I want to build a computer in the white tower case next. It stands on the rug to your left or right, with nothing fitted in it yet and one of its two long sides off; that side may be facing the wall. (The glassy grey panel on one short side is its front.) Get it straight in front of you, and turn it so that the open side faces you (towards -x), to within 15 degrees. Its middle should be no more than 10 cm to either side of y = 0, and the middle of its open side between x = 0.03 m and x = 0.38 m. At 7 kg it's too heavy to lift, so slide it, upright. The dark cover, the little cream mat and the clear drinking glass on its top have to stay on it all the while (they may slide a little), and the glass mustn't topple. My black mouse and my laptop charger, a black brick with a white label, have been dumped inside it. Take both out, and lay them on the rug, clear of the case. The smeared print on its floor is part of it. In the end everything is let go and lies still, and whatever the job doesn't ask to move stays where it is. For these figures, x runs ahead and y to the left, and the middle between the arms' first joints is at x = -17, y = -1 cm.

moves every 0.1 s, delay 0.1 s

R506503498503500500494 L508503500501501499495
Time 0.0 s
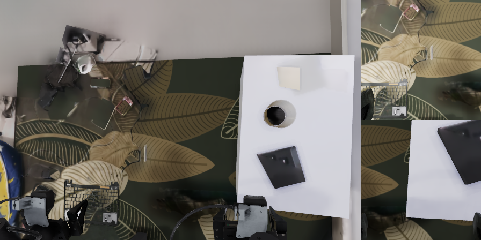C578 R509655207501588547600498502098 L394654204501588547600498502098

R512506496505500500494 L516506499503503498495
R519511492508500501483 L528511498506505497485
R522509491512498501486 L536510498509505496487
R522508492515496501492 L541507500512505495493
R512502498512494500500 L527501505511502495500
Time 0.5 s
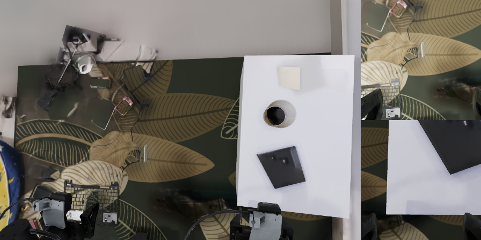C578 R517661203503586551600499496080 L403660201507588547600496494082

R512503500513493500484 L526502507511501495487
R515505500515493500484 L529505508511501495487
R522511495516495501491 L539510505512504494493
R514504498514494500500 L527503505511501495500
R512501501515492499484 L525500508512500494488
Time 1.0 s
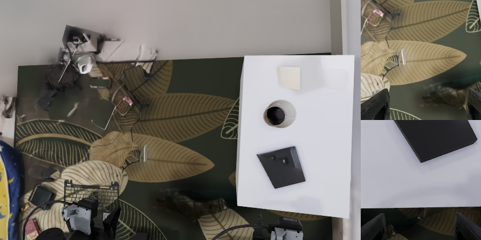C578 R527666198504579561600500494064 L418665199517583553598490484069

R515503501516492499484 L529501509512500494488
R521509495517493500491 L538507507512503494493
R513505498514493500500 L527502506510501494500
R511502500515492499485 L525499509512499494487
R512502501517492498485 L529500509513499493487
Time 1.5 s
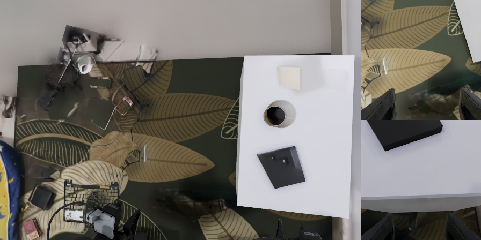C578 R536671195503570572600501494046 L430670198525578557596487476055

R520509497518493499492 L539505506513503493493
R513506499514494500500 L527500507511500493500
R512505502514493499488 L527497510512499492489
R513505503515493499488 L531496510513500491489
R518510500516494500493 L540500507514503491494
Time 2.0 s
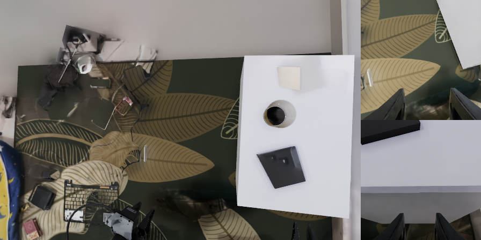C578 R544675193503559581600500496026 L442675197532572562594484469038

R513508500513495500500 L529497507511501492500
R511506502514494499491 L530494509512500492489
R512505503515494498491 L534495510513500491489
R517511503516495500495 L542501507513503491494
R512508502512496500500 L530499507510501492500
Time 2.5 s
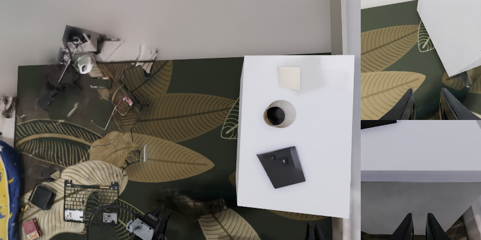C578 R553681191502548588600501497015 L456680195542564565590483459025

R511507503512495500495 L531494509511500491491
R512505504514495499495 L536490508512501489491
R516511503515496500500 L544496506513503489495
R509509503512497501500 L532496505510502491500
R509506504512497500500 L532492507511502490494
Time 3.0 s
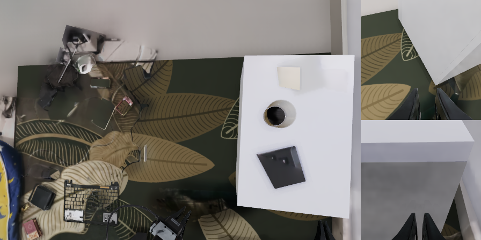C578 R560688191501538593600502498009 L470684194550556566585482451017

R512505505512497499500 L537487507512502489494
R516511505513497501500 L545490505513504489500
R510510503510498502500 L534492503510503491500
R509508504511498502500 L533490504511503490500
R510507505512498501500 L536486504512504489500
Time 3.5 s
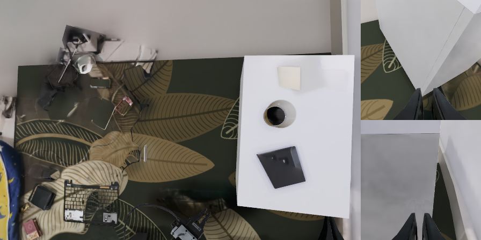C578 R566694193501529596600500499009 L484687193558547566581480444011

R513511505512497501500 L542489503513505490500
R510509504509497502500 L534490501511504492500
R508504503509497501492 L529485503511503491489
R507500503509498500492 L526480504511502490489
R505503502508498501500 L525482504510502491500
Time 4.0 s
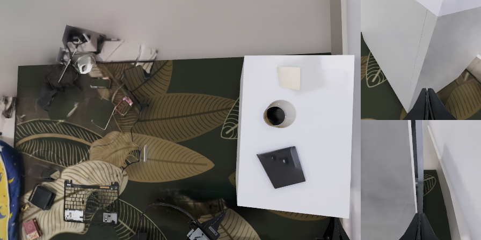C578 R572699194501519598600500499001 L496689192564539566576480438001

R504505501507498502500 L524483503509502492500
R503502501506498501500 L521481504508502492500
R502501500505498501500 L519478504508502492500
R500502500504497502500 L517479503507502493500
R499503500504497502500 L516481502506502493500
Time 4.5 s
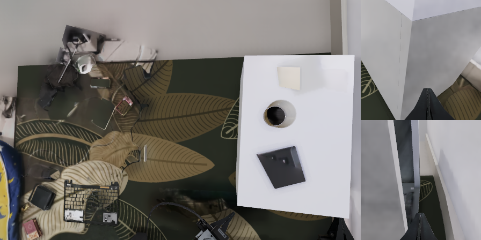C578 R575701195501513599600499499000 L502690192568533566573481435000

R499504500503498503500 L516483502506502494500
R500504499503498502500 L516485502506502494500
R498503499503498502500 L513485501505501495500
R497503499502498503500 L511484501505501495500
R496502498501498503500 L508483502504501495500
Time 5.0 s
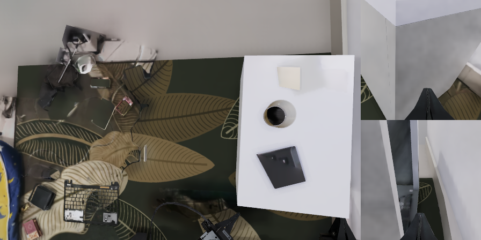C578 R576702196501511599600499499000 L505690192570530565571481433000

R495502498501498503500 L507484503504500495500
R495502498501498503500 L506486503504500496500
R495502498501498503500 L506486503504500496500
R495503498501498503500 L506486503503500496500
R495503498500498503500 L506487503503500496500
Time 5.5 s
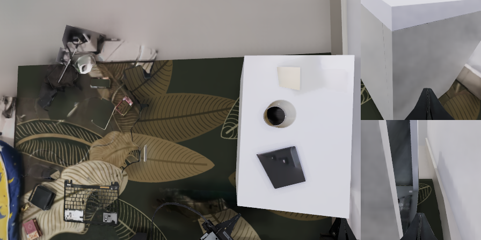C578 R576702196501510599600498499000 L506689191570529565571481432000

R495504498500498504500 L506487503503500496500
R495504498500498504500 L505488503503500496500
R496503498501498503500 L505487503503500496500
R496503498501498503500 L505487503503500496500
R496503498501498503500 L506488502503500496500
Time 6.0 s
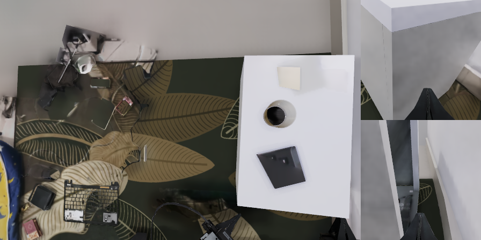C578 R576702196501510599600499499000 L506688191570529565571481432000

R495503498500498503500 L506488502503500496500
R495504498500498503500 L505488503503500496500
R496504498500498504500 L505488503503500497500
R496503498500498503500 L505488503503500497500
R496503498500498503500 L505488502503500497500
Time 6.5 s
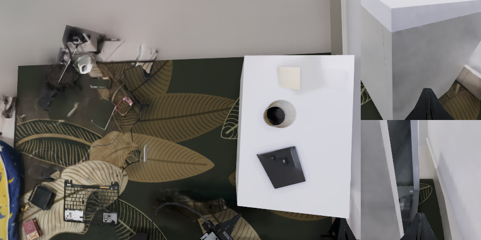C578 R576702196500510599600499500000 L506688191570528565571481432000

R496502498501498503500 L505488502503500497500
R497501498501498503500 L505488503503500497500
R497501498 L505488503503500497500
R496502499 L505488502503500497500
R496502499 L505488502503500497500
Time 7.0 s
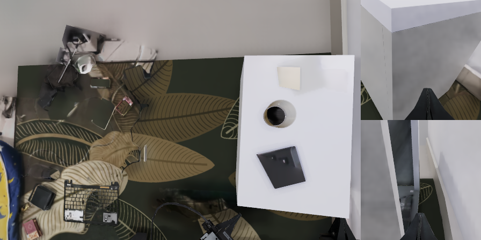C578 R576702196500510599600499500000 L506688191570528565571481432000

R496502499 L505488502503500497500
R496502499 L505488502503500497500
R496503499500499503500 L505488503503500497500
R497503499 L505489502503500497500
R497503499 L503492502502500497500
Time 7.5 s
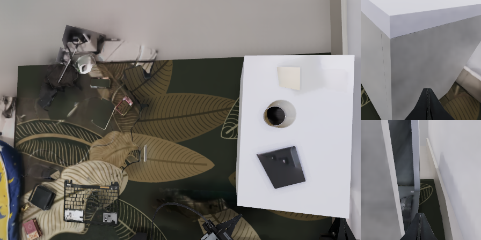C578 R576702196500510600600499500000 L507687192571527565571481432000

R497503499 L502495501
R497503499 L502497501
R497503499 L502497501
R497503499 L502497501
R496506509499497504500 L507499507503497498500
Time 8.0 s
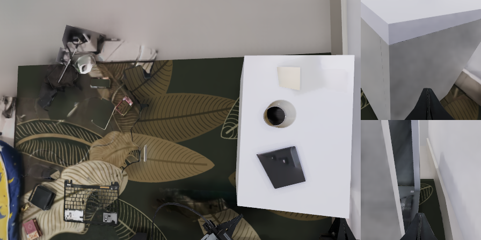C578 R576702196500510600600500500000 L507686192571526566570480432000

R495509518498496505500 L512501512504495496500
R496512527496495505500 L516502517506493495500
R498510533496495504500 L516500519507493493500
R502508530496497503500 L514494518507493492500
R503508525496498503500 L512490516507494492500
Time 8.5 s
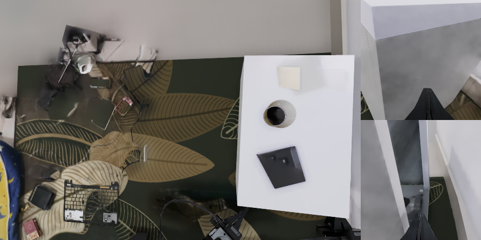C578 R573705203492512599600506507000 L512691196568523570574482435000

R504507518496500502500 L508489512506495493500
R505505514497500501500 L505490509505496494500
R498503510498499502500 L500492512504494496500
R491502507499497503500 L497493516504492496500
R486501506500495503500 L493494518503491497500
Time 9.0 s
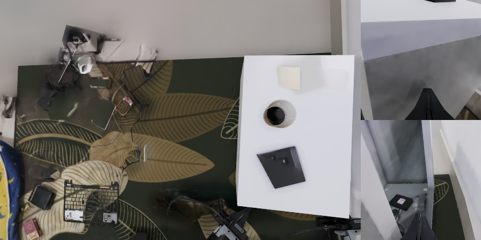C578 R573708208489514598599510509000 L515689200565515575576480438000

R483500505501493504500 L490495518503491498500
R477500505501491506500 L483493522502489498500
R470500505501490508500 L478492526503487498500
R463500505500488511500 L472492531503485498500
R456499505500486514500 L466491535503483497500
R453499504498487516500 L463491536503484497500
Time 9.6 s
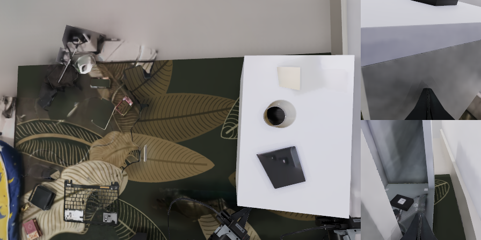C578 R572708208489514598599510509000 L515689200564514576577480439000

R450499503497487518500 L460490537503484497500
R447499504496487520500 L457490537503485497500
R446499504496488522500 L456489537503486497500
R446499504495489522500 L457488537503487497500
R447498503495490522500 L458488535503488497500
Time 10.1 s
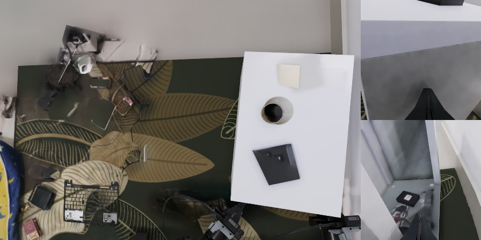C578 R567708208489518598598518508000 L510689204562513577578481440000

R449498504494491522500 L460487533503489497500
R451498503494493521500 L462486531503491496500
R453498503494495521500 L464485530503491496500
R453498504495496520500 L465484529503492496500
R454498504495496520500 L466484528503492496500
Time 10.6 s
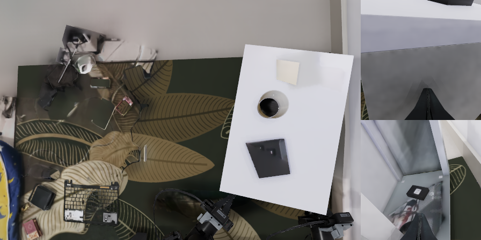C578 R560708208490524597595532502000 L503690209561514578579481441000

R455498505496496519500 L467483528504493496500
R458497506496496515500 L469483525504494496500
R461497506497497511500 L472483522504496496500
R465497506498498508500 L475484520504497496500
R467497506498498506500 L477484518504497496500
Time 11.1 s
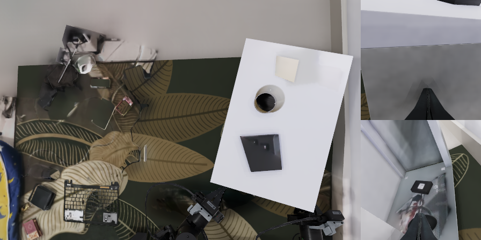C578 R554708208496529596590542491000 L497690213562515577578480441000

R470497506499497505500 L480484516504497496500
R473497506499496504500 L481485514504497496500
R477498505500495504500 L484486511503497496500
R481498505500495503500 L486487509503496497500
R484497505501495503500 L487489507503496497500
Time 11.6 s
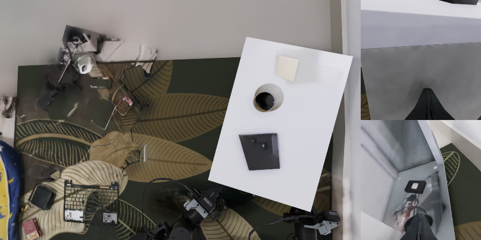C578 R553709208504533594589541482000 L496690214566515574575480437000

R487497505501496502500 L489489506502497497500
R489497504500497501500 L490490504502497498500
R492497504500498500500 L491491503502498498500
R495497504500499499500 L492492501502499498500
R497497503500500498500 L493493500
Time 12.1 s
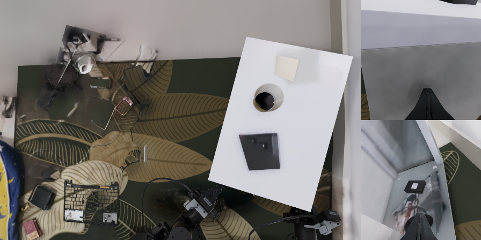C578 R553709208505533594589542481000 L496690214566515573575480437000

R497497503 L493493500
R497497503 L493493500
R497496504 L493493500
R497496504 L493493500
R497495504 L494494500
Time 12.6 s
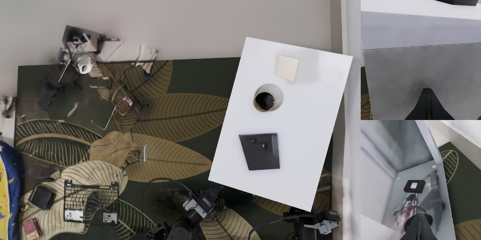C578 R553709208505534594588542480000 L495690214566514574575480437000

R497495503 L496494500
R497495503 L496495500
R497495503 L496495500
R497495503 L496495500
R497495504 L496496500
R497495503 L496495500
R497496503 L496495500
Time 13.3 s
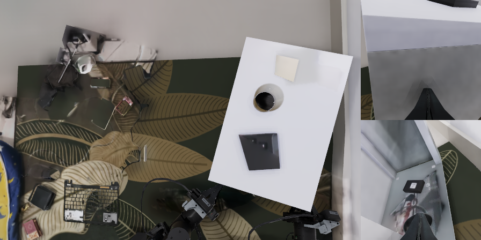C578 R553709208506534594588542479000 L495689214566514574575479437000

R497496503 L496496500
R496496503 L496496500
R496496502 L496496500
R497496502 L496496500
R496496502 L496496500
R496496502 L497496500
R496496502 L498496500
R496496502 L499498500
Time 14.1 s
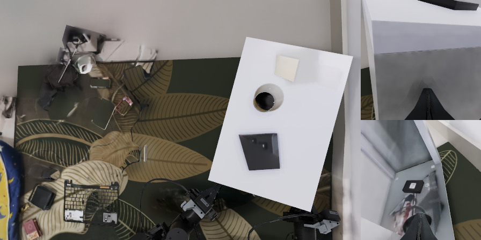C578 R553709208506534594589542479000 L494689214566513574575479437000

R496496502
R496496502
R496496502
R497496503501497500500
R497496502501497500500
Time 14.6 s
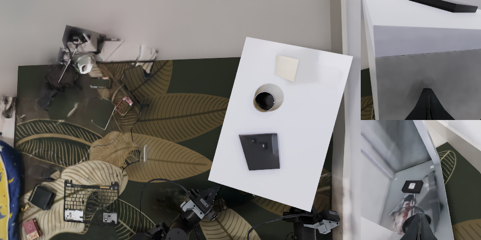C578 R553709208507534594589541478000 L494688214566512574575479437000

R497497502
R497497502
R503497506502495505514 L494498495498502501500
R509498511502492511509 L490497492497503503500
R513499517502488517520 L482495484494505506500
R513501518502486521513 L478496478491508509500
R511504510500490519509 L483505479490508510500
R508507506499492520521 L480513479488508511514
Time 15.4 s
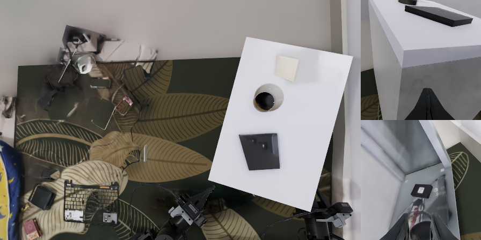C578 R557707214492531595586551490023 L487681211567513573574479436000

R509508506498493521520 L478522478486507513506
R509508508498494519512 L477526480485507514500
R507508508498494519523 L472522481487505512500
R504508507498494518522 L468523482488503511506
R504509508498495517512 L464527482488502511507
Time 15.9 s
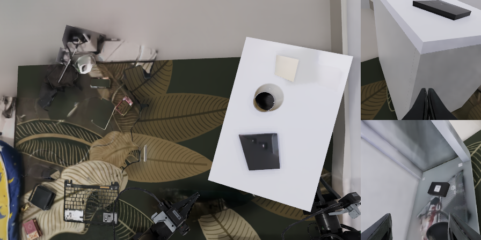C578 R560707218477527594574567500059 L475679206567524570574481435003

R502508508498495517523 L464527485488500510512
R503508508498495516522 L463526488489500509509
R502507509498494516512 L462527488489499509500
R496507506498494513500 L461527487489499509509
R496508501498496510500 L462524486490499508508
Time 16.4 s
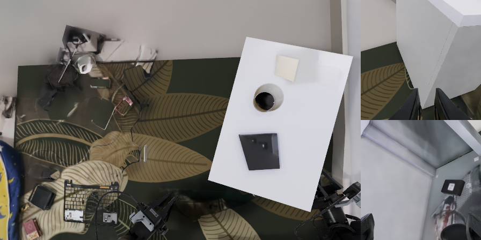C578 R559708223465521591563578506086 L458682205560534572579483442017

R495509497498498507500 L463524487490499508505
R492508498499497505500 L463525487490499507509
R489508499500496505500 L463525486489500507509
R486509501500495505500 L465525486489501506500
R481509501500494505500 L466523485489501506508
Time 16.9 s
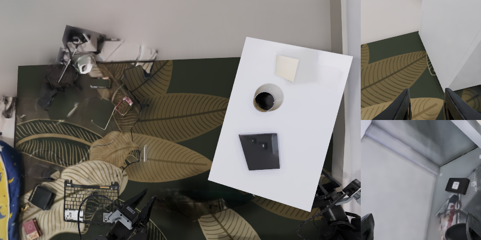C578 R559708223463521591561579507086 L439685204550540577586486451032

R477510501500493505500 L467523484489502505508
R472510500501492505500 L469521485490502504505
R467510499501491505500 L470519485490503504509
R462510498501490505500 L471515485491503503509
R458510497500490504500 L472512487492503502505
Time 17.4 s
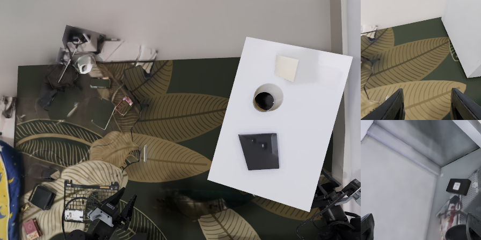C578 R558708223462519591561579508086 L420691202539549578591490461045

R459509496500490502500 L472507489494504502508
R461507496500492501500 L472505490495504502508
R465507497500493500500 L473505492495504501505
R465506495499494499500 L473504492496504501509
R467505495499494498500 L473503493496504501509
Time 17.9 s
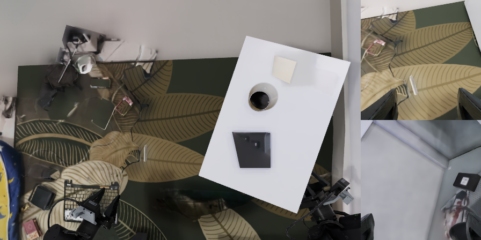C578 R550708222458518589560579512086 L402695200529557577595494469057

R468505495499495498500 L473502494497503501505
R468505495499495498500 L472501494497503501509
R468506494499495498500 L470501494497502501508
R469506494499496498500 L470501495498501501505
R468506494499496498500 L470501496498501500509
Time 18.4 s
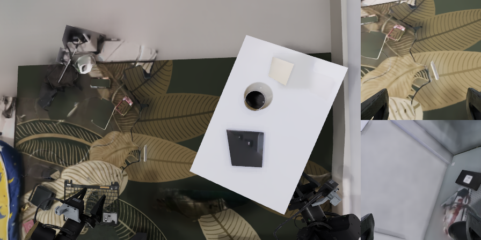C578 R543708221457520588564576513086 L385699198521563575597498475071

R468506494498496498500 L470502496498501500509
R468506495498495499500 L469502497498500500500
R467506494498495498500 L483499498
R465505492498495497500 L496496498500503497500
R463505491498495497500 L505495500501504496500
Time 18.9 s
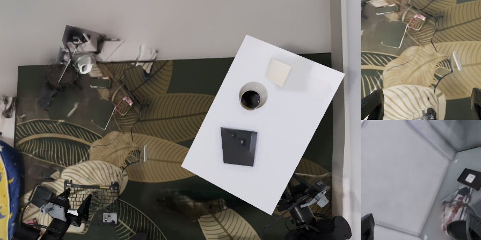C578 R535707220458523588568572514086 L371700197514566574598503479079

R461505490498494497500 L507495500501503494500
R460506490498494498500 L508497501501503493500
R461508491498494498500 L508497502501502493500
R460511491497494498500 L508496502501502493500
R461514491496494498500 L508496502501502493500
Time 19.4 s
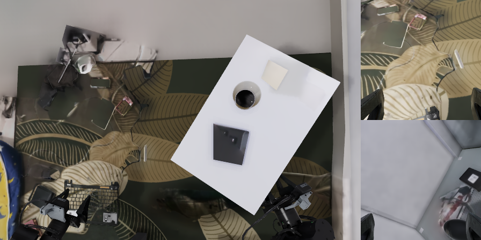C578 R525705218458526587574566516086 L370700196513567573597505478079

R461517492495495497500 L508496502501502493500
R462518491494495497500 L508496502501502493500
R462520491494495497500 L508496502501502493500
R462521490493495497500 L508496502501502493500
R462522489493495497500 L507497502500502494500
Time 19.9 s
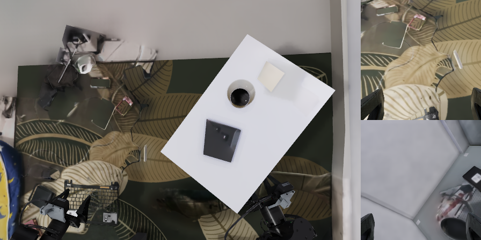C578 R515706218459529586578560517086 L370700197515566574597504477079

R463522489492495497500 L506499501500501495500
R464522489492495496500 L504500501500501497500
R463523490492495496500 L503500500
R462525491492495496500 L503500501
R461525491491494496500 L502500501
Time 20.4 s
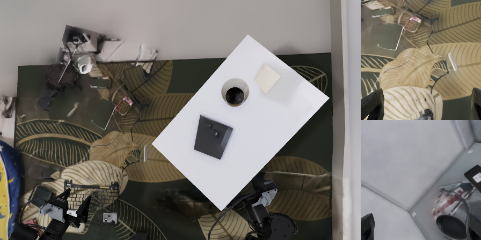C578 R505707219460534585583553518085 L372699197518565574597500476079

R464524491491495496500
R466522490491495496500
R467520489491497498500
R467518488491497499500
R466517488491497501500
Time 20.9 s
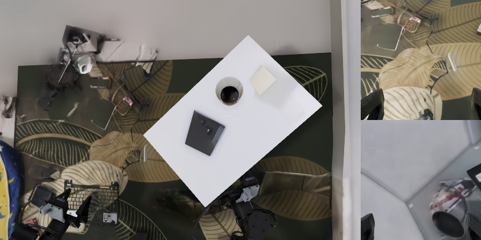C578 R496709220462538584587546518085 L372699197518565574597500476079

R466516488490497501500
R465515489490497502500 L501501501
R465513490491497502500 L501502502
R465513491491498502500 L501503503
R464513492491497502500 L501504504
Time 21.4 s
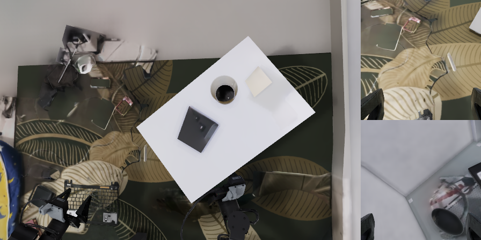C578 R487709220466541585589545513085 L372699197519565573597499476079

R463512494492497502500 L500505504
R463511495492496502500 L500506504
R461510497492496502500 L500507504
R459509499493495502500 L501508504
R458508501493495502500 L501510503
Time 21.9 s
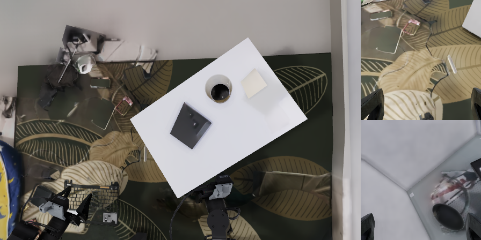C578 R478710220470545584589545507085 L372699199519564574597500475079

R459507502494495501500 L501511502
R461506503495496501500 L501512501498498499500
R461505504496497500500 L500510500498498499500
R463504505497499499500 L500509499498498500500
R465503507498501499500 L500509498498498500500
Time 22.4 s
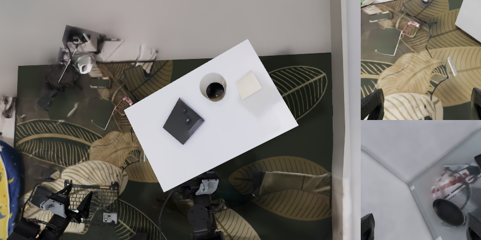C578 R469712222474548584590544502085 L372700200520564574597500475079

R468502508499502499500 L500509498498498500500
R469501508499502499500 L500509497498498499500
R474500508499501500500 L501509497498498499500
R477498509500501500500 L501509497497498499500
R483497508500500501500 L501509497497498499500
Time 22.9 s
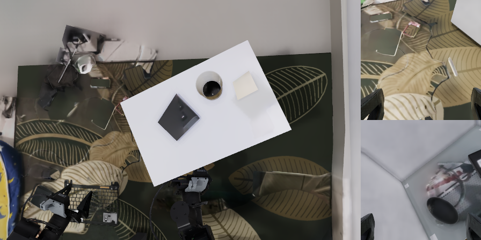C578 R464714224484551585591540493085 L372700201520564575597500475079

R486496509501500502500 L501509497498498500500
R489495509502500502500 L501509497498498500500
R492494509502500502500 L501509497498498500500
R495494510502501502500 L500508497498498500500
R497494510502502502500 L500507498
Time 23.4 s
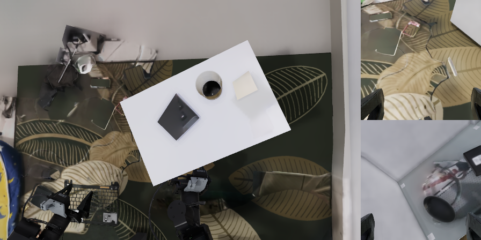C578 R464715223487552584591539490085 L372700200520564575597499475079

R500494510502503502500 L500506498
R499494510502503501500 L499505498
R499494510503502501500 L499505498
R499494510503502501500 L500505498
R499493511503502501500 L500505498
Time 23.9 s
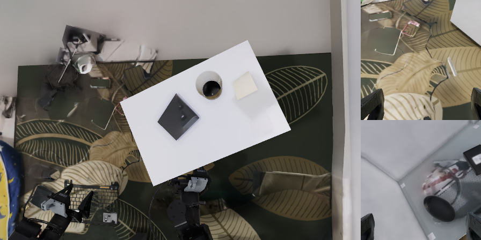C578 R464715223487552584591540489086 L373701200520564575597499475079

R500500500500500500500 L500500500500500500500
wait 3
R501499503
R501499503
R501499503
R501499503
R501499502
R501499502
R501499502
R501499502
R501499502
R501499502
R501499502
R501499502
R501499502
R501499502
R501499502
R501499502
R501499502
R501499502
R501499502
R500499502
R500499502
R500499502
R500498502
R500498502
R500497511500499501500
R499498522500498502500
R493497519500495502500
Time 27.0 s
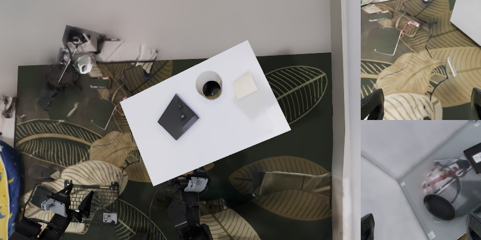C578 R464716223487553584591540489086 L373701201520564575597499475080

R487495511501493503500
R481493502502492503500
R476492500502492503500
R469491502503492503500
R462489503503491504500
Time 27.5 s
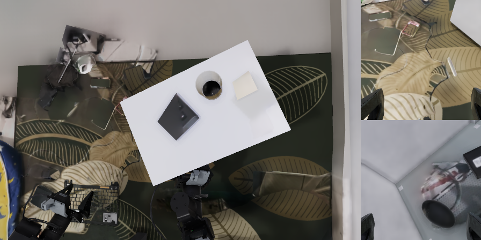C578 R465716228487554583591540488086 L373701201520564575597499475080

R458487505504493504500
R456485505505495505500
R455483506505497506500
R453482508506499508500
R453480510506500508500
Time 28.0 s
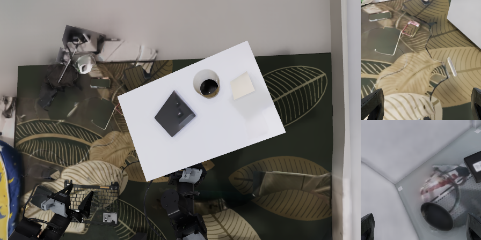C578 R461716230492553584592537486085 L373701201520564575597499475080

R452478511507501509500
R453477513507501510500
R454475514508502511500
R454474515508503511500
R455473517509503511500
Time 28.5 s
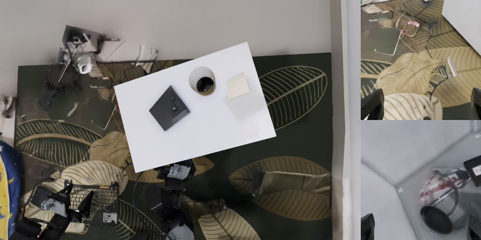C578 R453715234500551586591535480085 L373701201520564575597499475080

R456473518510503512500
R457472519510504512500
R449471521512503512500
R448471526513505511500
R450472524513501512500
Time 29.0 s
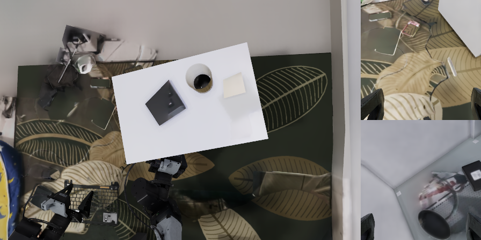C578 R447714240508548587590533473085 L373701201520564575597499475080

R455474520512500511500
R456476521511500511500
R456478523511500510500
R455478523511499510500
R457479522510499509500
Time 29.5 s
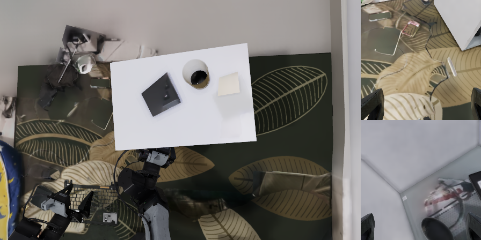C578 R439713248514541590589535470085 L373701201520564575597499475080

R461481521510500508500
R463482521510500507500
R466483520509500507500
R468483516509501506500
R473484512508500506500
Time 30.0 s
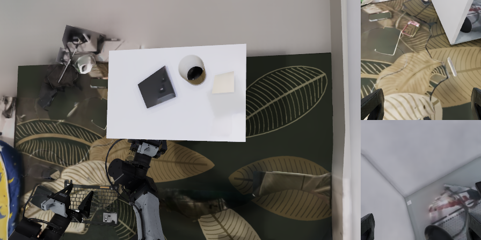C578 R433712256520535591588535468085 L373701201520564575597499475080

R476484508507500506500
R480485501506500506500
R483484498506500506500
R483485498505499507500
R485485496505500507500
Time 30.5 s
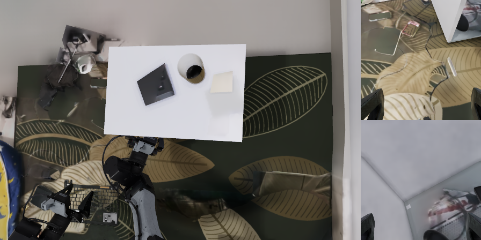C578 R432711257524532591587534465085 L373701201520564575597499475080

R487485495505500507500
R489485493505501507500
R491485492505502506500
R492486492505501505500
R493486494504501505500
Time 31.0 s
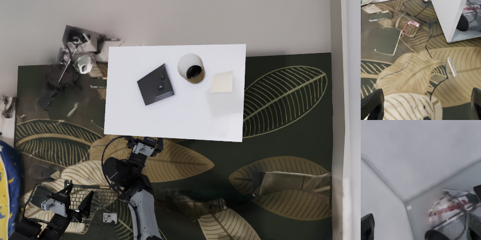C578 R432711256526531591586536464086 L373701201520564575597499475080

R493487495504500505500
R493487496503500505500
R493487496503500505500
R500500500500500500500
hold
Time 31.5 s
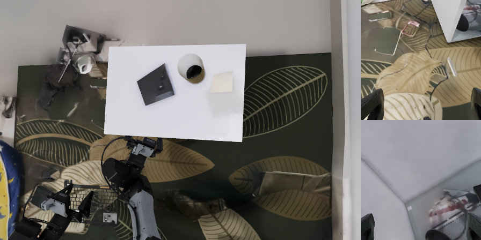C578 R431711256526531591586536463086 L373701201520564575597499475080

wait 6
R503500499499498499500 L506504505
R507501499498496498500 L513508509500499500500
R515503499496492496500 L522515516500497500500
R522504497494489494500 L524518521500494501500
R528500498494489493500 L522518525500492502500
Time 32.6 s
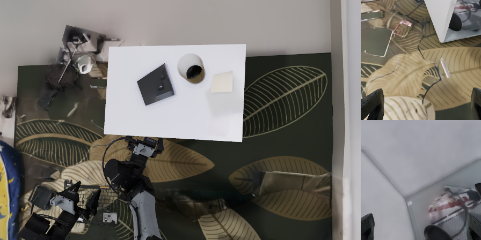C578 R432713255521533592589533468086 L380705203523564573596497473080

R523493501497492495500 L508510521501491502500
R521494501496492495500 L505508523502489503500
R522499500494491494500 L507509526503489503500
R528504498492490493500 L517515529502490503500
R524502498494492494500 L509511523502490502500
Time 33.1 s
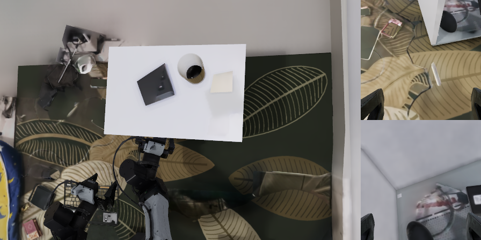C578 R440715255512539591594525476086 L392712209521566572597497475080

R527507501492494495500 L506510524503488502494
R527512502490495495500 L508510527504488503494
R533519502487496494500 L517515530504489502500
R529517499488498494500 L509510524504490502500
R530522499487500495500 L506507526505488502500
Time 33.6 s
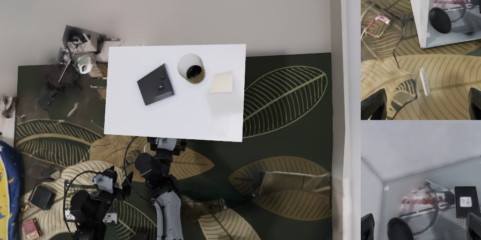C578 R449719257508548587596519481086 L403721215518569570598496478075

R528526499485502495500 L509506530506488503500
R531530501483504495500 L518511533505490502500
R525525501486504496500 L511506527505491502500
R529533501485505495496 L508500532508489502500
R530541499482505495500 L512498537509489502500
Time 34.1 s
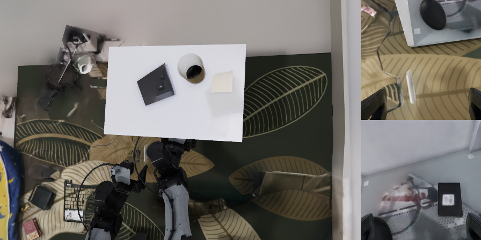C578 R458724260511558581596514477085 L412729220514572568598497483075

R533545501480506495500 L520505540508489501500
R529536499484505496500 L514502532507491501500
R526535499484505496500 L509502533508490500500
R521535498485505496500 L507501534507490500500
R519536501486505496500 L509504535506491501500
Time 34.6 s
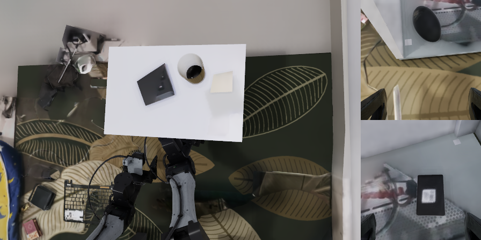C578 R466734264515569571595508471083 L421734228510571570599498488075

R518535497486504496500 L510503530506493501500
R518532496488505496500 L503499521506493501500
R516528496490504496500 L497497514505494500500
R513524497491504497500 L495495511505494500500
R511522495492504497500 L496495510504495501500
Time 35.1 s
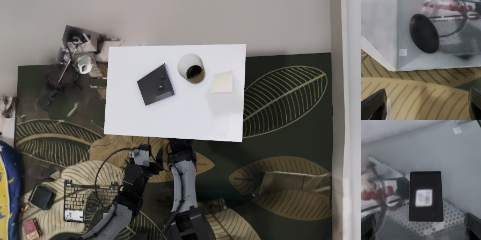C578 R468742267518575564595504469083 L425737234507570571600499492075

R512520496492504497500 L496495510504496501500
R513520495493504497500 L496495510504497501500
R513521495493504497500 L497496509504497501500
R513521494493504497500 L497496509504497501500
R513519493493504497500 L497496509504497501500
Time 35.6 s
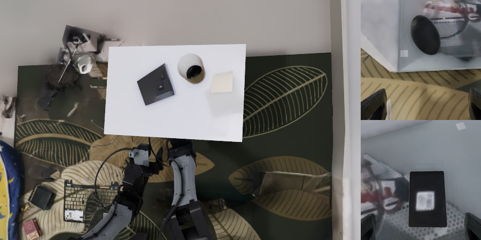C578 R468746269518577561595503469083 L424737235506569572600499493075

R512515492494504498500 L497496509504497501500
R512512492494504498500 L497496509504497501500
R512512492495504498500 L497496508503497501500
R512511492495504498500 L498497505502498500500
R512512491495504498500 L499498503
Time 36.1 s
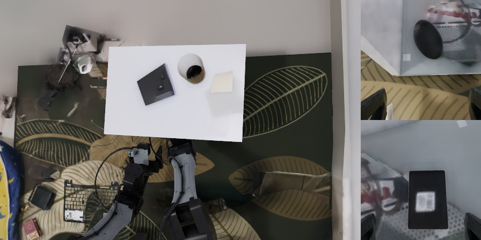C578 R468747270519578560595502468083 L424736236504568573600499495075

R512513491495504498500
R512513491495504498500
R512512491495504498500
R512512491495504498500
R513513491495504498500
R512513491495503497500
R512512491495503497500
R512512491495503497500
R512512491495503497500
R512512491495503497500
R512512491495503497500
R511511492495503498500
R509509494497503498500
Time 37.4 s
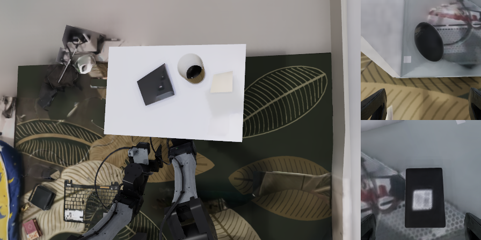C578 R468748269519578559595501468083 L424736237504567574600499495075

R506504496498502499500
R503501498
R503500498
R502500499
R502500499
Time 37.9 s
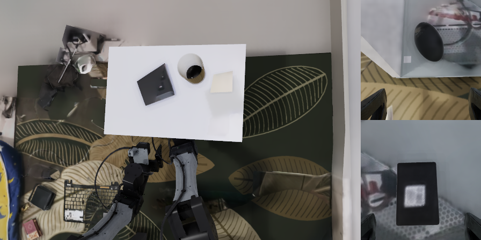C578 R470750267521580556594499467083 L424736237504567574600499495075

R502500499
R502500499
R501504504
R500509510500499499500
R502515515
R504519516
R505520516
R504518516
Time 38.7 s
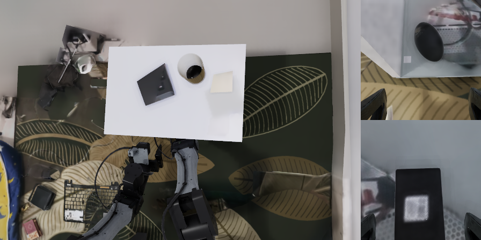C578 R471755272521580556594499466083 L424736237504567574600499495075

R501514511
R499510506
R498507503
R497506504502498501500
R497506504503498501500
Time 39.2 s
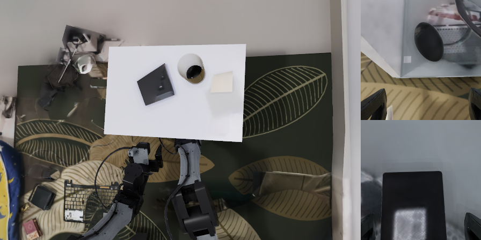C578 R473761273522581554594497466083 L424736237504567574600499495075

R498507504503498501500
R498509502
R499511500
R500511498500499500460
R500511497499499500460
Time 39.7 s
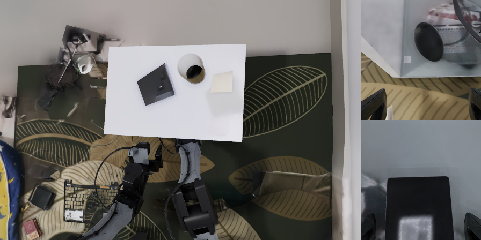C578 R472762275521579558594500467074 L424736237504567574600499495075

R500511495498499500460
R500511495498499500460
R500511495498499500460
R500511495498499500460
R500493498
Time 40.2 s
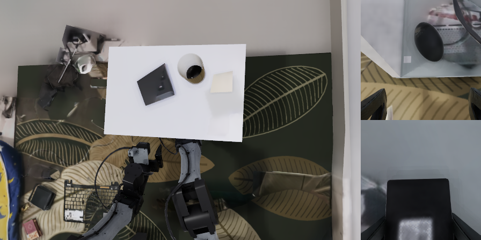C578 R472762276521579558594499467053 L424736237504567574600499495075

R500475502
R500460502
R499445502
R499447503
R497451510504499501490
R497460512506499502490
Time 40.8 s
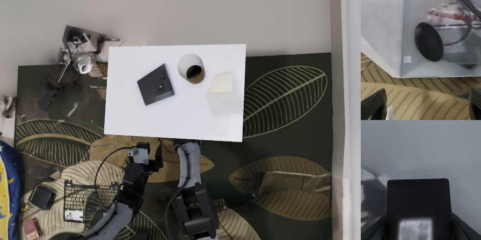C578 R473757273522583552594496467053 L424736237504567574600499495075

R497468512506500502490
R497469512506500502490
R497468514507500501490
R496467514508500502490
R496467515508500502490
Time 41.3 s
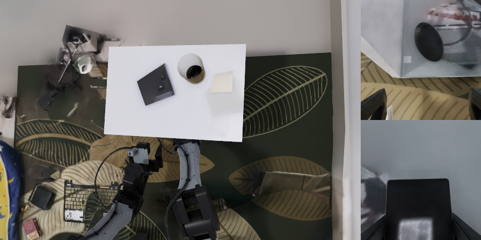C578 R473757272522584550594495468053 L424736237504567574600499495075

R496467516508500502490
R496467516508500502490
R496467516508500502490
R496467516509500502490
R495467516509500502490
R496468516508500502490
R496470515508500502490
R496471514508500502490
R496471514508500502490
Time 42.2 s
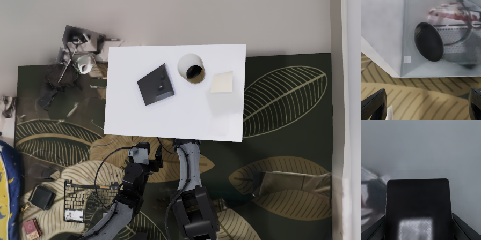C578 R473756272521583551594495468053 L424736237504567574600499495075

R496471514508500502490
R496472514508500502490
R496472514507500502490
R497475513507500501490
R497480511506500501490
R498483509505500501490
R498483509505500501490
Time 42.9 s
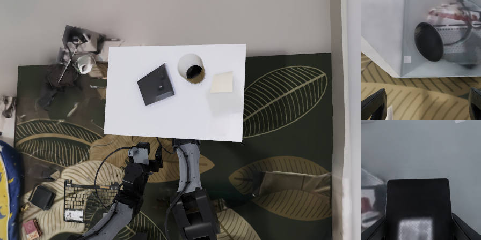C578 R473753274521582553594497467053 L424736237504567574600499495075

R498484509505500501490
R500483502505500501490
R502482494505500501490
R506481480505500501490
R508481470505500501490
R507482471505500501490
R507484472506500501490 L501500501
R507486473507500501490 L501501502
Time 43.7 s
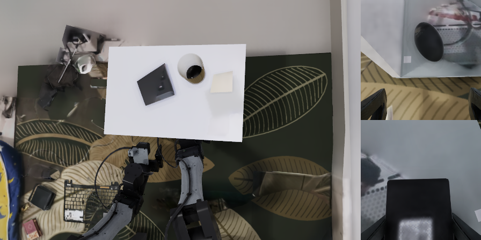C578 R477750261521583551594496467053 L424736237504567574600499495075

R508488471507500501490 L500501502500499500500
R509491469506500501490 L501502503
R508492469507500501490 L501501503499498500500
R508493469507500501490 L501501504
R508494468506500501490 L501503504498497500500
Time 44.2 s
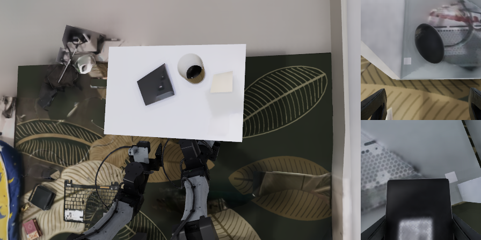C578 R481750245521583552594496467053 L424736238503567574600499496075

R508494468506500501490 L501506504496496500500
R507494468507500501490 L501509503495495500500
R507495467507500501490 L502510505494495500500
R507497467506500501490 L501511505494494500500
R508497468506501501490 L501512505493494500500
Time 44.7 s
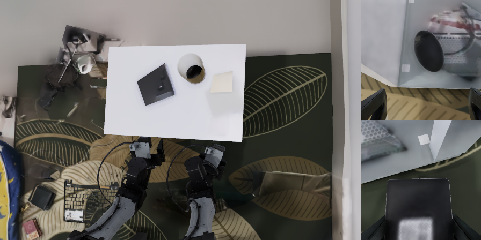C578 R486750228521583552595496468053 L425736242501567574600498500075

R509501469506501501490 L501512506493493500500
R510506469506501501490 L501513507492492501500
R508506477506501501490 L500512504493493501500
R507514487506501501490 L499514504492492501500
R506521496506501501490 L499515504491491501500
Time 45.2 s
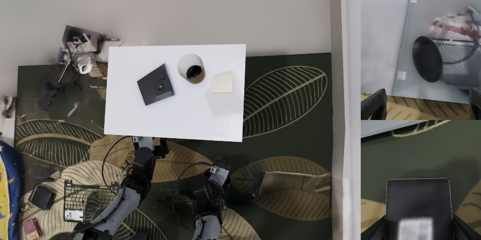C578 R490753213520582553595497468053 L427738248496570571600498508075

R507529498505501500490 L500515507491491501500
R507529495503500500490 L500514506492491501500
R507522498504500500490 L498514502492492501500
R504514501505500500490 L498515501491492501500
R501510502504499500490 L498514501491493501500
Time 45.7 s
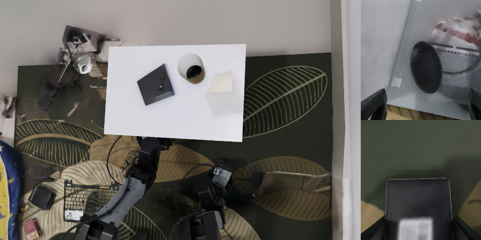C578 R492764211521581554594498467053 L429741254490574567599498517075

R500509501503499500490 L499513501492493501500
R500507500 L498511497493495501500
R501506498 L498512495493495501500
R501506496 L498512496493495502500
R502507496 L498511499494495502500
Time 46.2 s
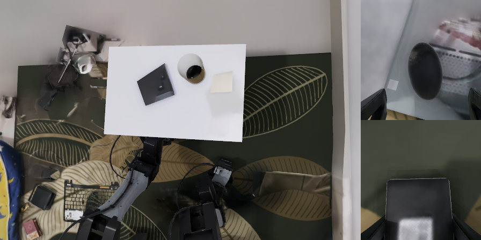C578 R492766213520580557594500467053 L429743257487577563597498523075

R502508495 L499510500494495502500
R502507494 L498509497494496502500
R502506494 L497509495494497502500
R502505494 L497508492495498502500
R502505494 L497508492495498502500
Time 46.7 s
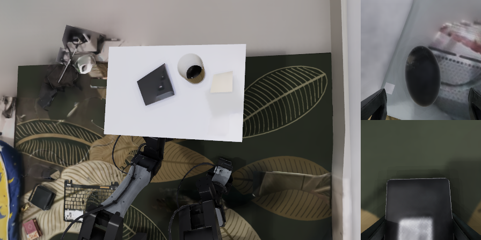C578 R492767213520579557594500467053 L430744259484578560596498527075

R502505494 L497507492496499502500
R502505493 L497507493496499502500
R502505494 L497506493497499502500
R502503495 L497506493497499502500
R502503495 L498506493497499502500
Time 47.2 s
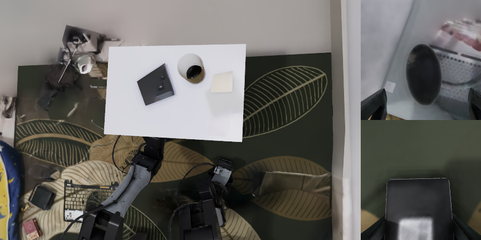C578 R492767213520579557595500467053 L430744259484579560596499528075

R502503494 L498506493496499502500
R502503494 L498506493496499502500
R502503494 L497506493496499502500
R502503494 L498506494497500502500
R502504494 L498506494497500502500
R502503494 L498506494497500502500
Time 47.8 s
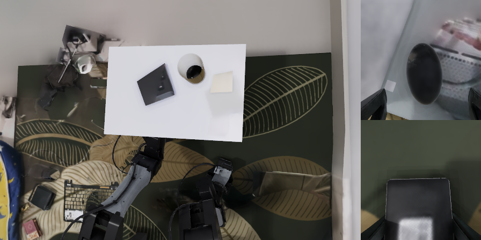C578 R492767213520579558595500467053 L430744259484579559596499528075

R502502496 L498506494497500502500
R501501498 L498506494497499502500
R501501498 L498506494497500502500
R501501498 L498505494497500501500
R501501498 L498504495
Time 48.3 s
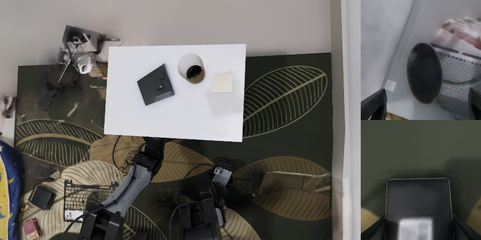C578 R492768212520580557595500468053 L430744259483579559596499528075

R501501498 L498504495497500501500
R501501497 L498504495497500501500
R501501497 L498504495
R501501497 L498504495
R501501497 L498504495
R501501497 L498504496
R501501498 L499503497
L499502498
L500502498
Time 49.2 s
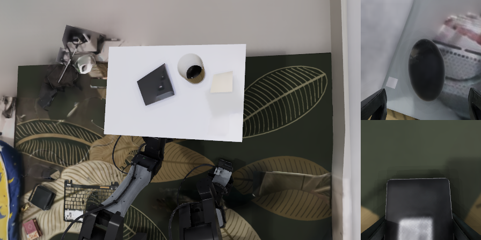C578 R492768212520580557595499468053 L429745258483580558596501528075

hold
hold
R500501500500500500528 L499507507500496501500
R500501499500500500528 L500513515500492501500
R500500499500500500525 L498522519500491500500
R501502497 L496526517500493500500
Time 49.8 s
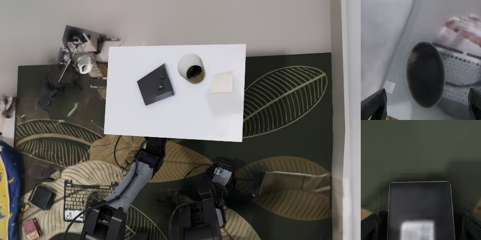C578 R492767213520579558595500468079 L430748261481580557595501531075

R502492495 L493528512500495500500
R502481493 L492528512500497500500
R502466493 L493519511
R502458493 L494509511503498500500
R503472492496500499500 L496500509503498500500
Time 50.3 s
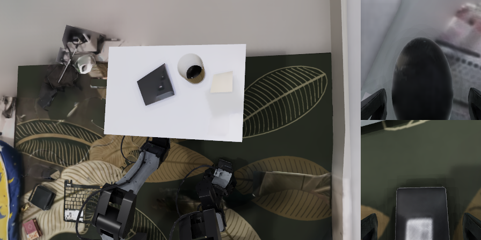C578 R492759213519577561595502468079 L429760264478582553594503534075

R510477489493500498500 L498498509504499500500
R518480483491500497500 L498500508503499500500
R520477483491500497500 L497503506
R520472487493499499500 L497504505
R520475487491498499500 L496504506
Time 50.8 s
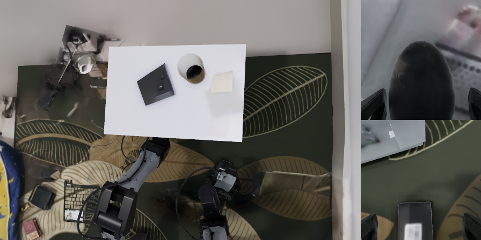C578 R496744214521575563594502466079 L429761265478581554594502535075

R522478485490497499500 L496503506
R513489485490497500500 L496501506503499500460
R503500486490496500500 L496501504502499500460
R496507489491496501500 L496502503501499500460
R495505493494497501500 L496501503501499500460
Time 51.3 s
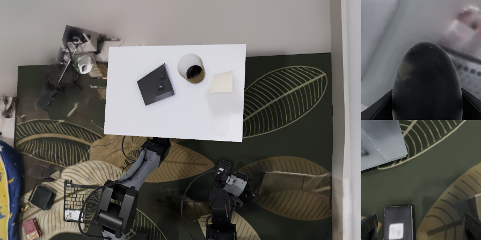C578 R504735212523576560593500464079 L429762266478581555594502535054

R495502497496497502500 L496501503501499500460
R496501498497498502500 L496501503501499500460
R496500498497498502500 L496490504
R496500498498498502500 L496481505
R496500499498498502500 L497478505
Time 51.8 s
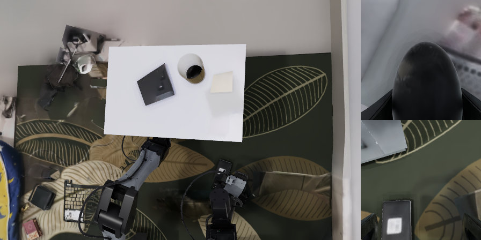C578 R503737211522578558594499466079 L429762266478581555594502535054

R496500499498498502500 L497472505
R496500499498498502500 L497467505
R495500499 L498464506
R496499499 L499462508504500499490
R496499499 L500462509505500499490
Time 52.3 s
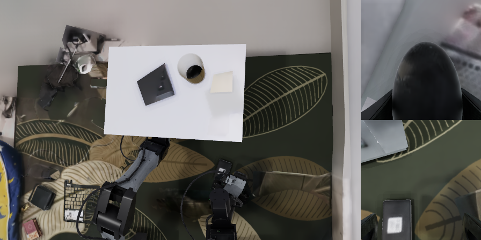C578 R503737211522578558594499466079 L428760265477582552594504535054

R496499499 L500464509505500499490
R496499499 L500466508504500499490
R496499499 L500468507504500499490
R496499499 L500469507504500499490
R496499499 L500470508505500499490
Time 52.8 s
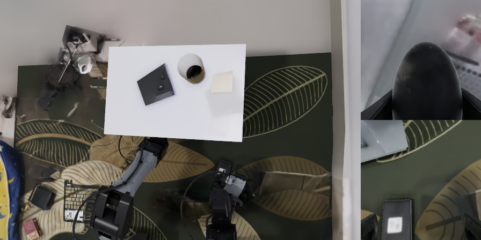C578 R503737211522578558594499466079 L428756265477582552594504535054

R496499499 L500472508505500499490
R496499499 L500474508505500499490
R497499500 L500475507505500499490
R498498501 L500475507505500499490
R499498501 L500475508505500499490
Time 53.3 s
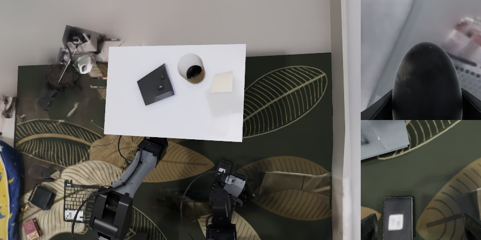C578 R502737210520580557595499467080 L428755265477582552594504535054

L500475508505500499490
R499498501 L500475508505500499490
R499498501 L500475507505500499490
R499498502 L500475507505500499490
R500498502 L500477507504500499490
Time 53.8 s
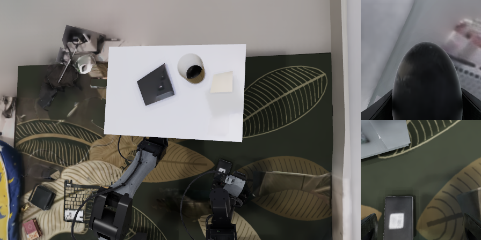C578 R502737210520580557595500468080 L428754266477582553594503535054

R500498502 L499483505503500499490
R500498501 L499487503
R500498501 L499487503
R500498502 L500487503
L500487503
R499499501 L500487503
R499499501 L500487503
L500487503
L500488503
L500491502
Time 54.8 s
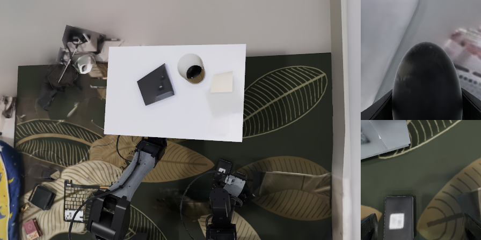C578 R502737210520580557595500468080 L428750267478581555593502536054

L500496501
hold
L500504498
L500503498
L500502491
L500499485
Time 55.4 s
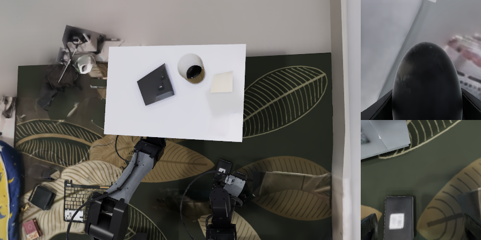C578 R502737210520580557595500468080 L428748267478580556593501536054

L500498473
L501495467
L502494469503500499490
L501496469504500499490
L502498470505500499490
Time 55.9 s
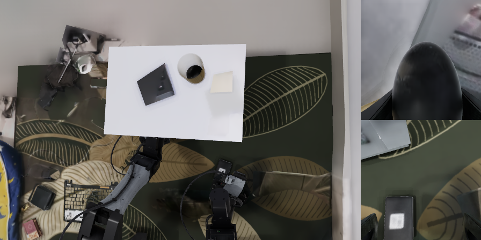C578 R502737210520580557595500468080 L424748253477582552593504535054

L500501468505499499490
L499502467505499499490
L499501468505498499490
L498501469505498500490
L498500469506498500490
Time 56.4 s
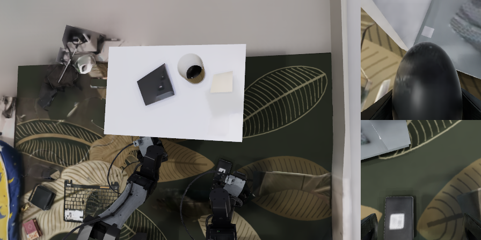C578 R502737210520580557595500468080 L422749236478583552594503534054

L497501468506498500490
L497502468505498500490
L496507470505498499490
L496511471505498499490
L497511479505498500490
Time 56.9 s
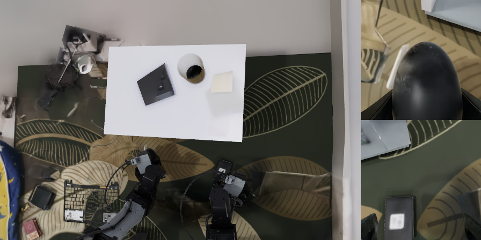C578 R502737210520580557595500468080 L419751220478582553594503534054

L498517489505498500490
L499523500505498500490
L498524500503498500490
L497526496
L498522498
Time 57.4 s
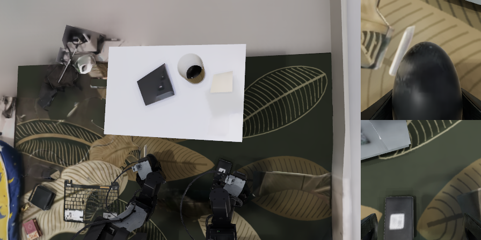C578 R502737210520580557595500468080 L418757215479581555594502534054

L498522498
L497522496
L498516498
L499514499
L499515499
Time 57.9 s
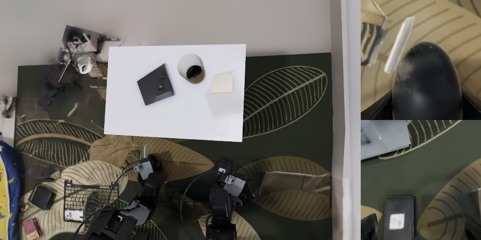C578 R502737210520580557595500468080 L418762214479580556594501534054

L498517498
L498517497
L498515497
L498515498
L498513497
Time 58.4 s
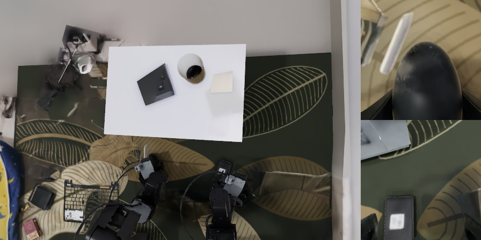C578 R502737210520580557595500468080 L418765215479580556594500534054

L498512497
L498510496
L498510496
L497511495
L497511495
L497511495
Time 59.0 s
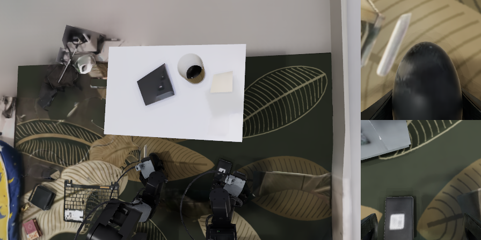C578 R502737210520580557595500468080 L419766215480580557594500534054

L497511495
L497511494
L497510495
L497510495
L497511495
L497511494
L497510495
L497511494
L497511494
L497511494
L497511494
L497511494
L497509495
L498504498
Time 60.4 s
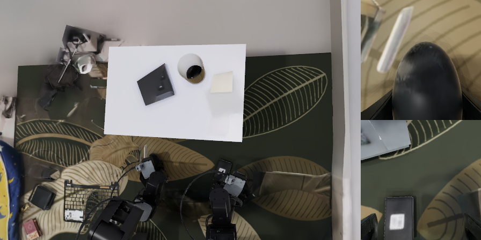C578 R502737210520580557595500468080 L418767214479580556594501535054

L499503498
L500503498
L500503498499500500528
L500503498499500500528
L499503497499500500525
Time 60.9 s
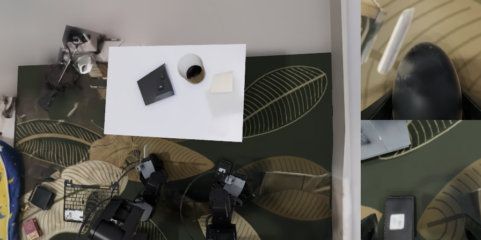C578 R502737210520580557595500468080 L418767215478579557594500535068

L500503497
L499504496
L499504496
L499492495
L499481494
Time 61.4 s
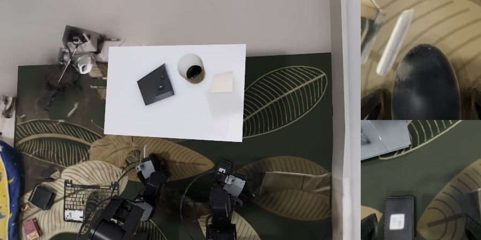C578 R502737210520580557595500468080 L418767215478579557594500535080

L499465493
L500454495
L491450494
L481452488495500502500
L469455483493500503500
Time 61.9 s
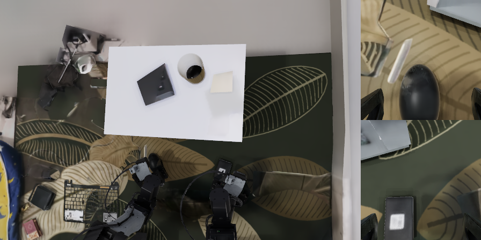C578 R502737210520580557595500468080 L418750217480576561593496536080

L465457482491502503500
L477477482490504502500
L490496481489505502500
L501511481489506501500
L504512485491506501500
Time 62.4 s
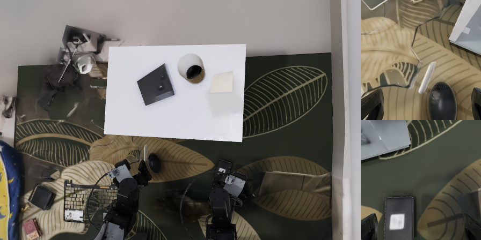C578 R502737210520580557595500468080 L407735216475576560591498540080

L504509489493505500500
L504507491495504500500
L503506492495504500500
L503506493496504500500
L503506493496504500500
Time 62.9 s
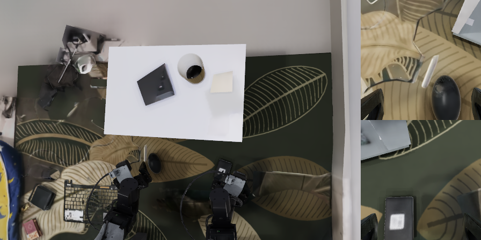C578 R502737210520580557595500468080 L407736215476578558592500539080

L504506493496503499500
L504506493496503499500
L504506493496503499500
L503506493496503499500
L503506493496503499500
L503506493496503499500
L504506493496503499500
L504505493496503499500
L503505493496503500500
L502504494497503500500
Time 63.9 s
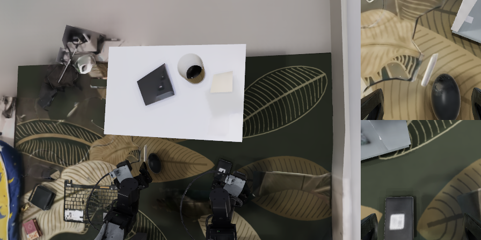C578 R502737210520580557595500468080 L407736215477578558592500538080

L502504495497503500500
L502504495497502500500
L503503495497502500500
L502503495498502500500
L502503496
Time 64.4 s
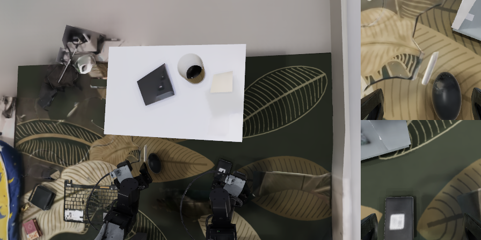C578 R502737210520580557595500468080 L407737214477579557593500538080

L502503496
L502502497
L502502497
L502502497
L502502497
L502502497
L502502497
L502502497
L501501499
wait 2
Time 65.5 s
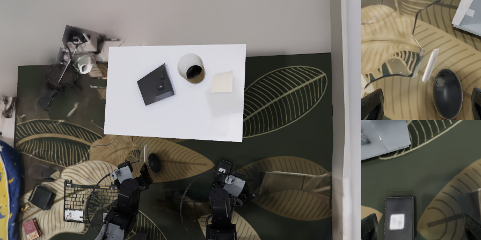C578 R502737210520580557595500468080 L407737213477580556593501537080

hold
hold
hold
hold
hold
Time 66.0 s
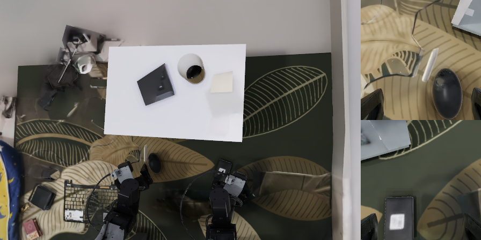C578 R502737210520580557595500468080 L408737213477580556593501536080

done
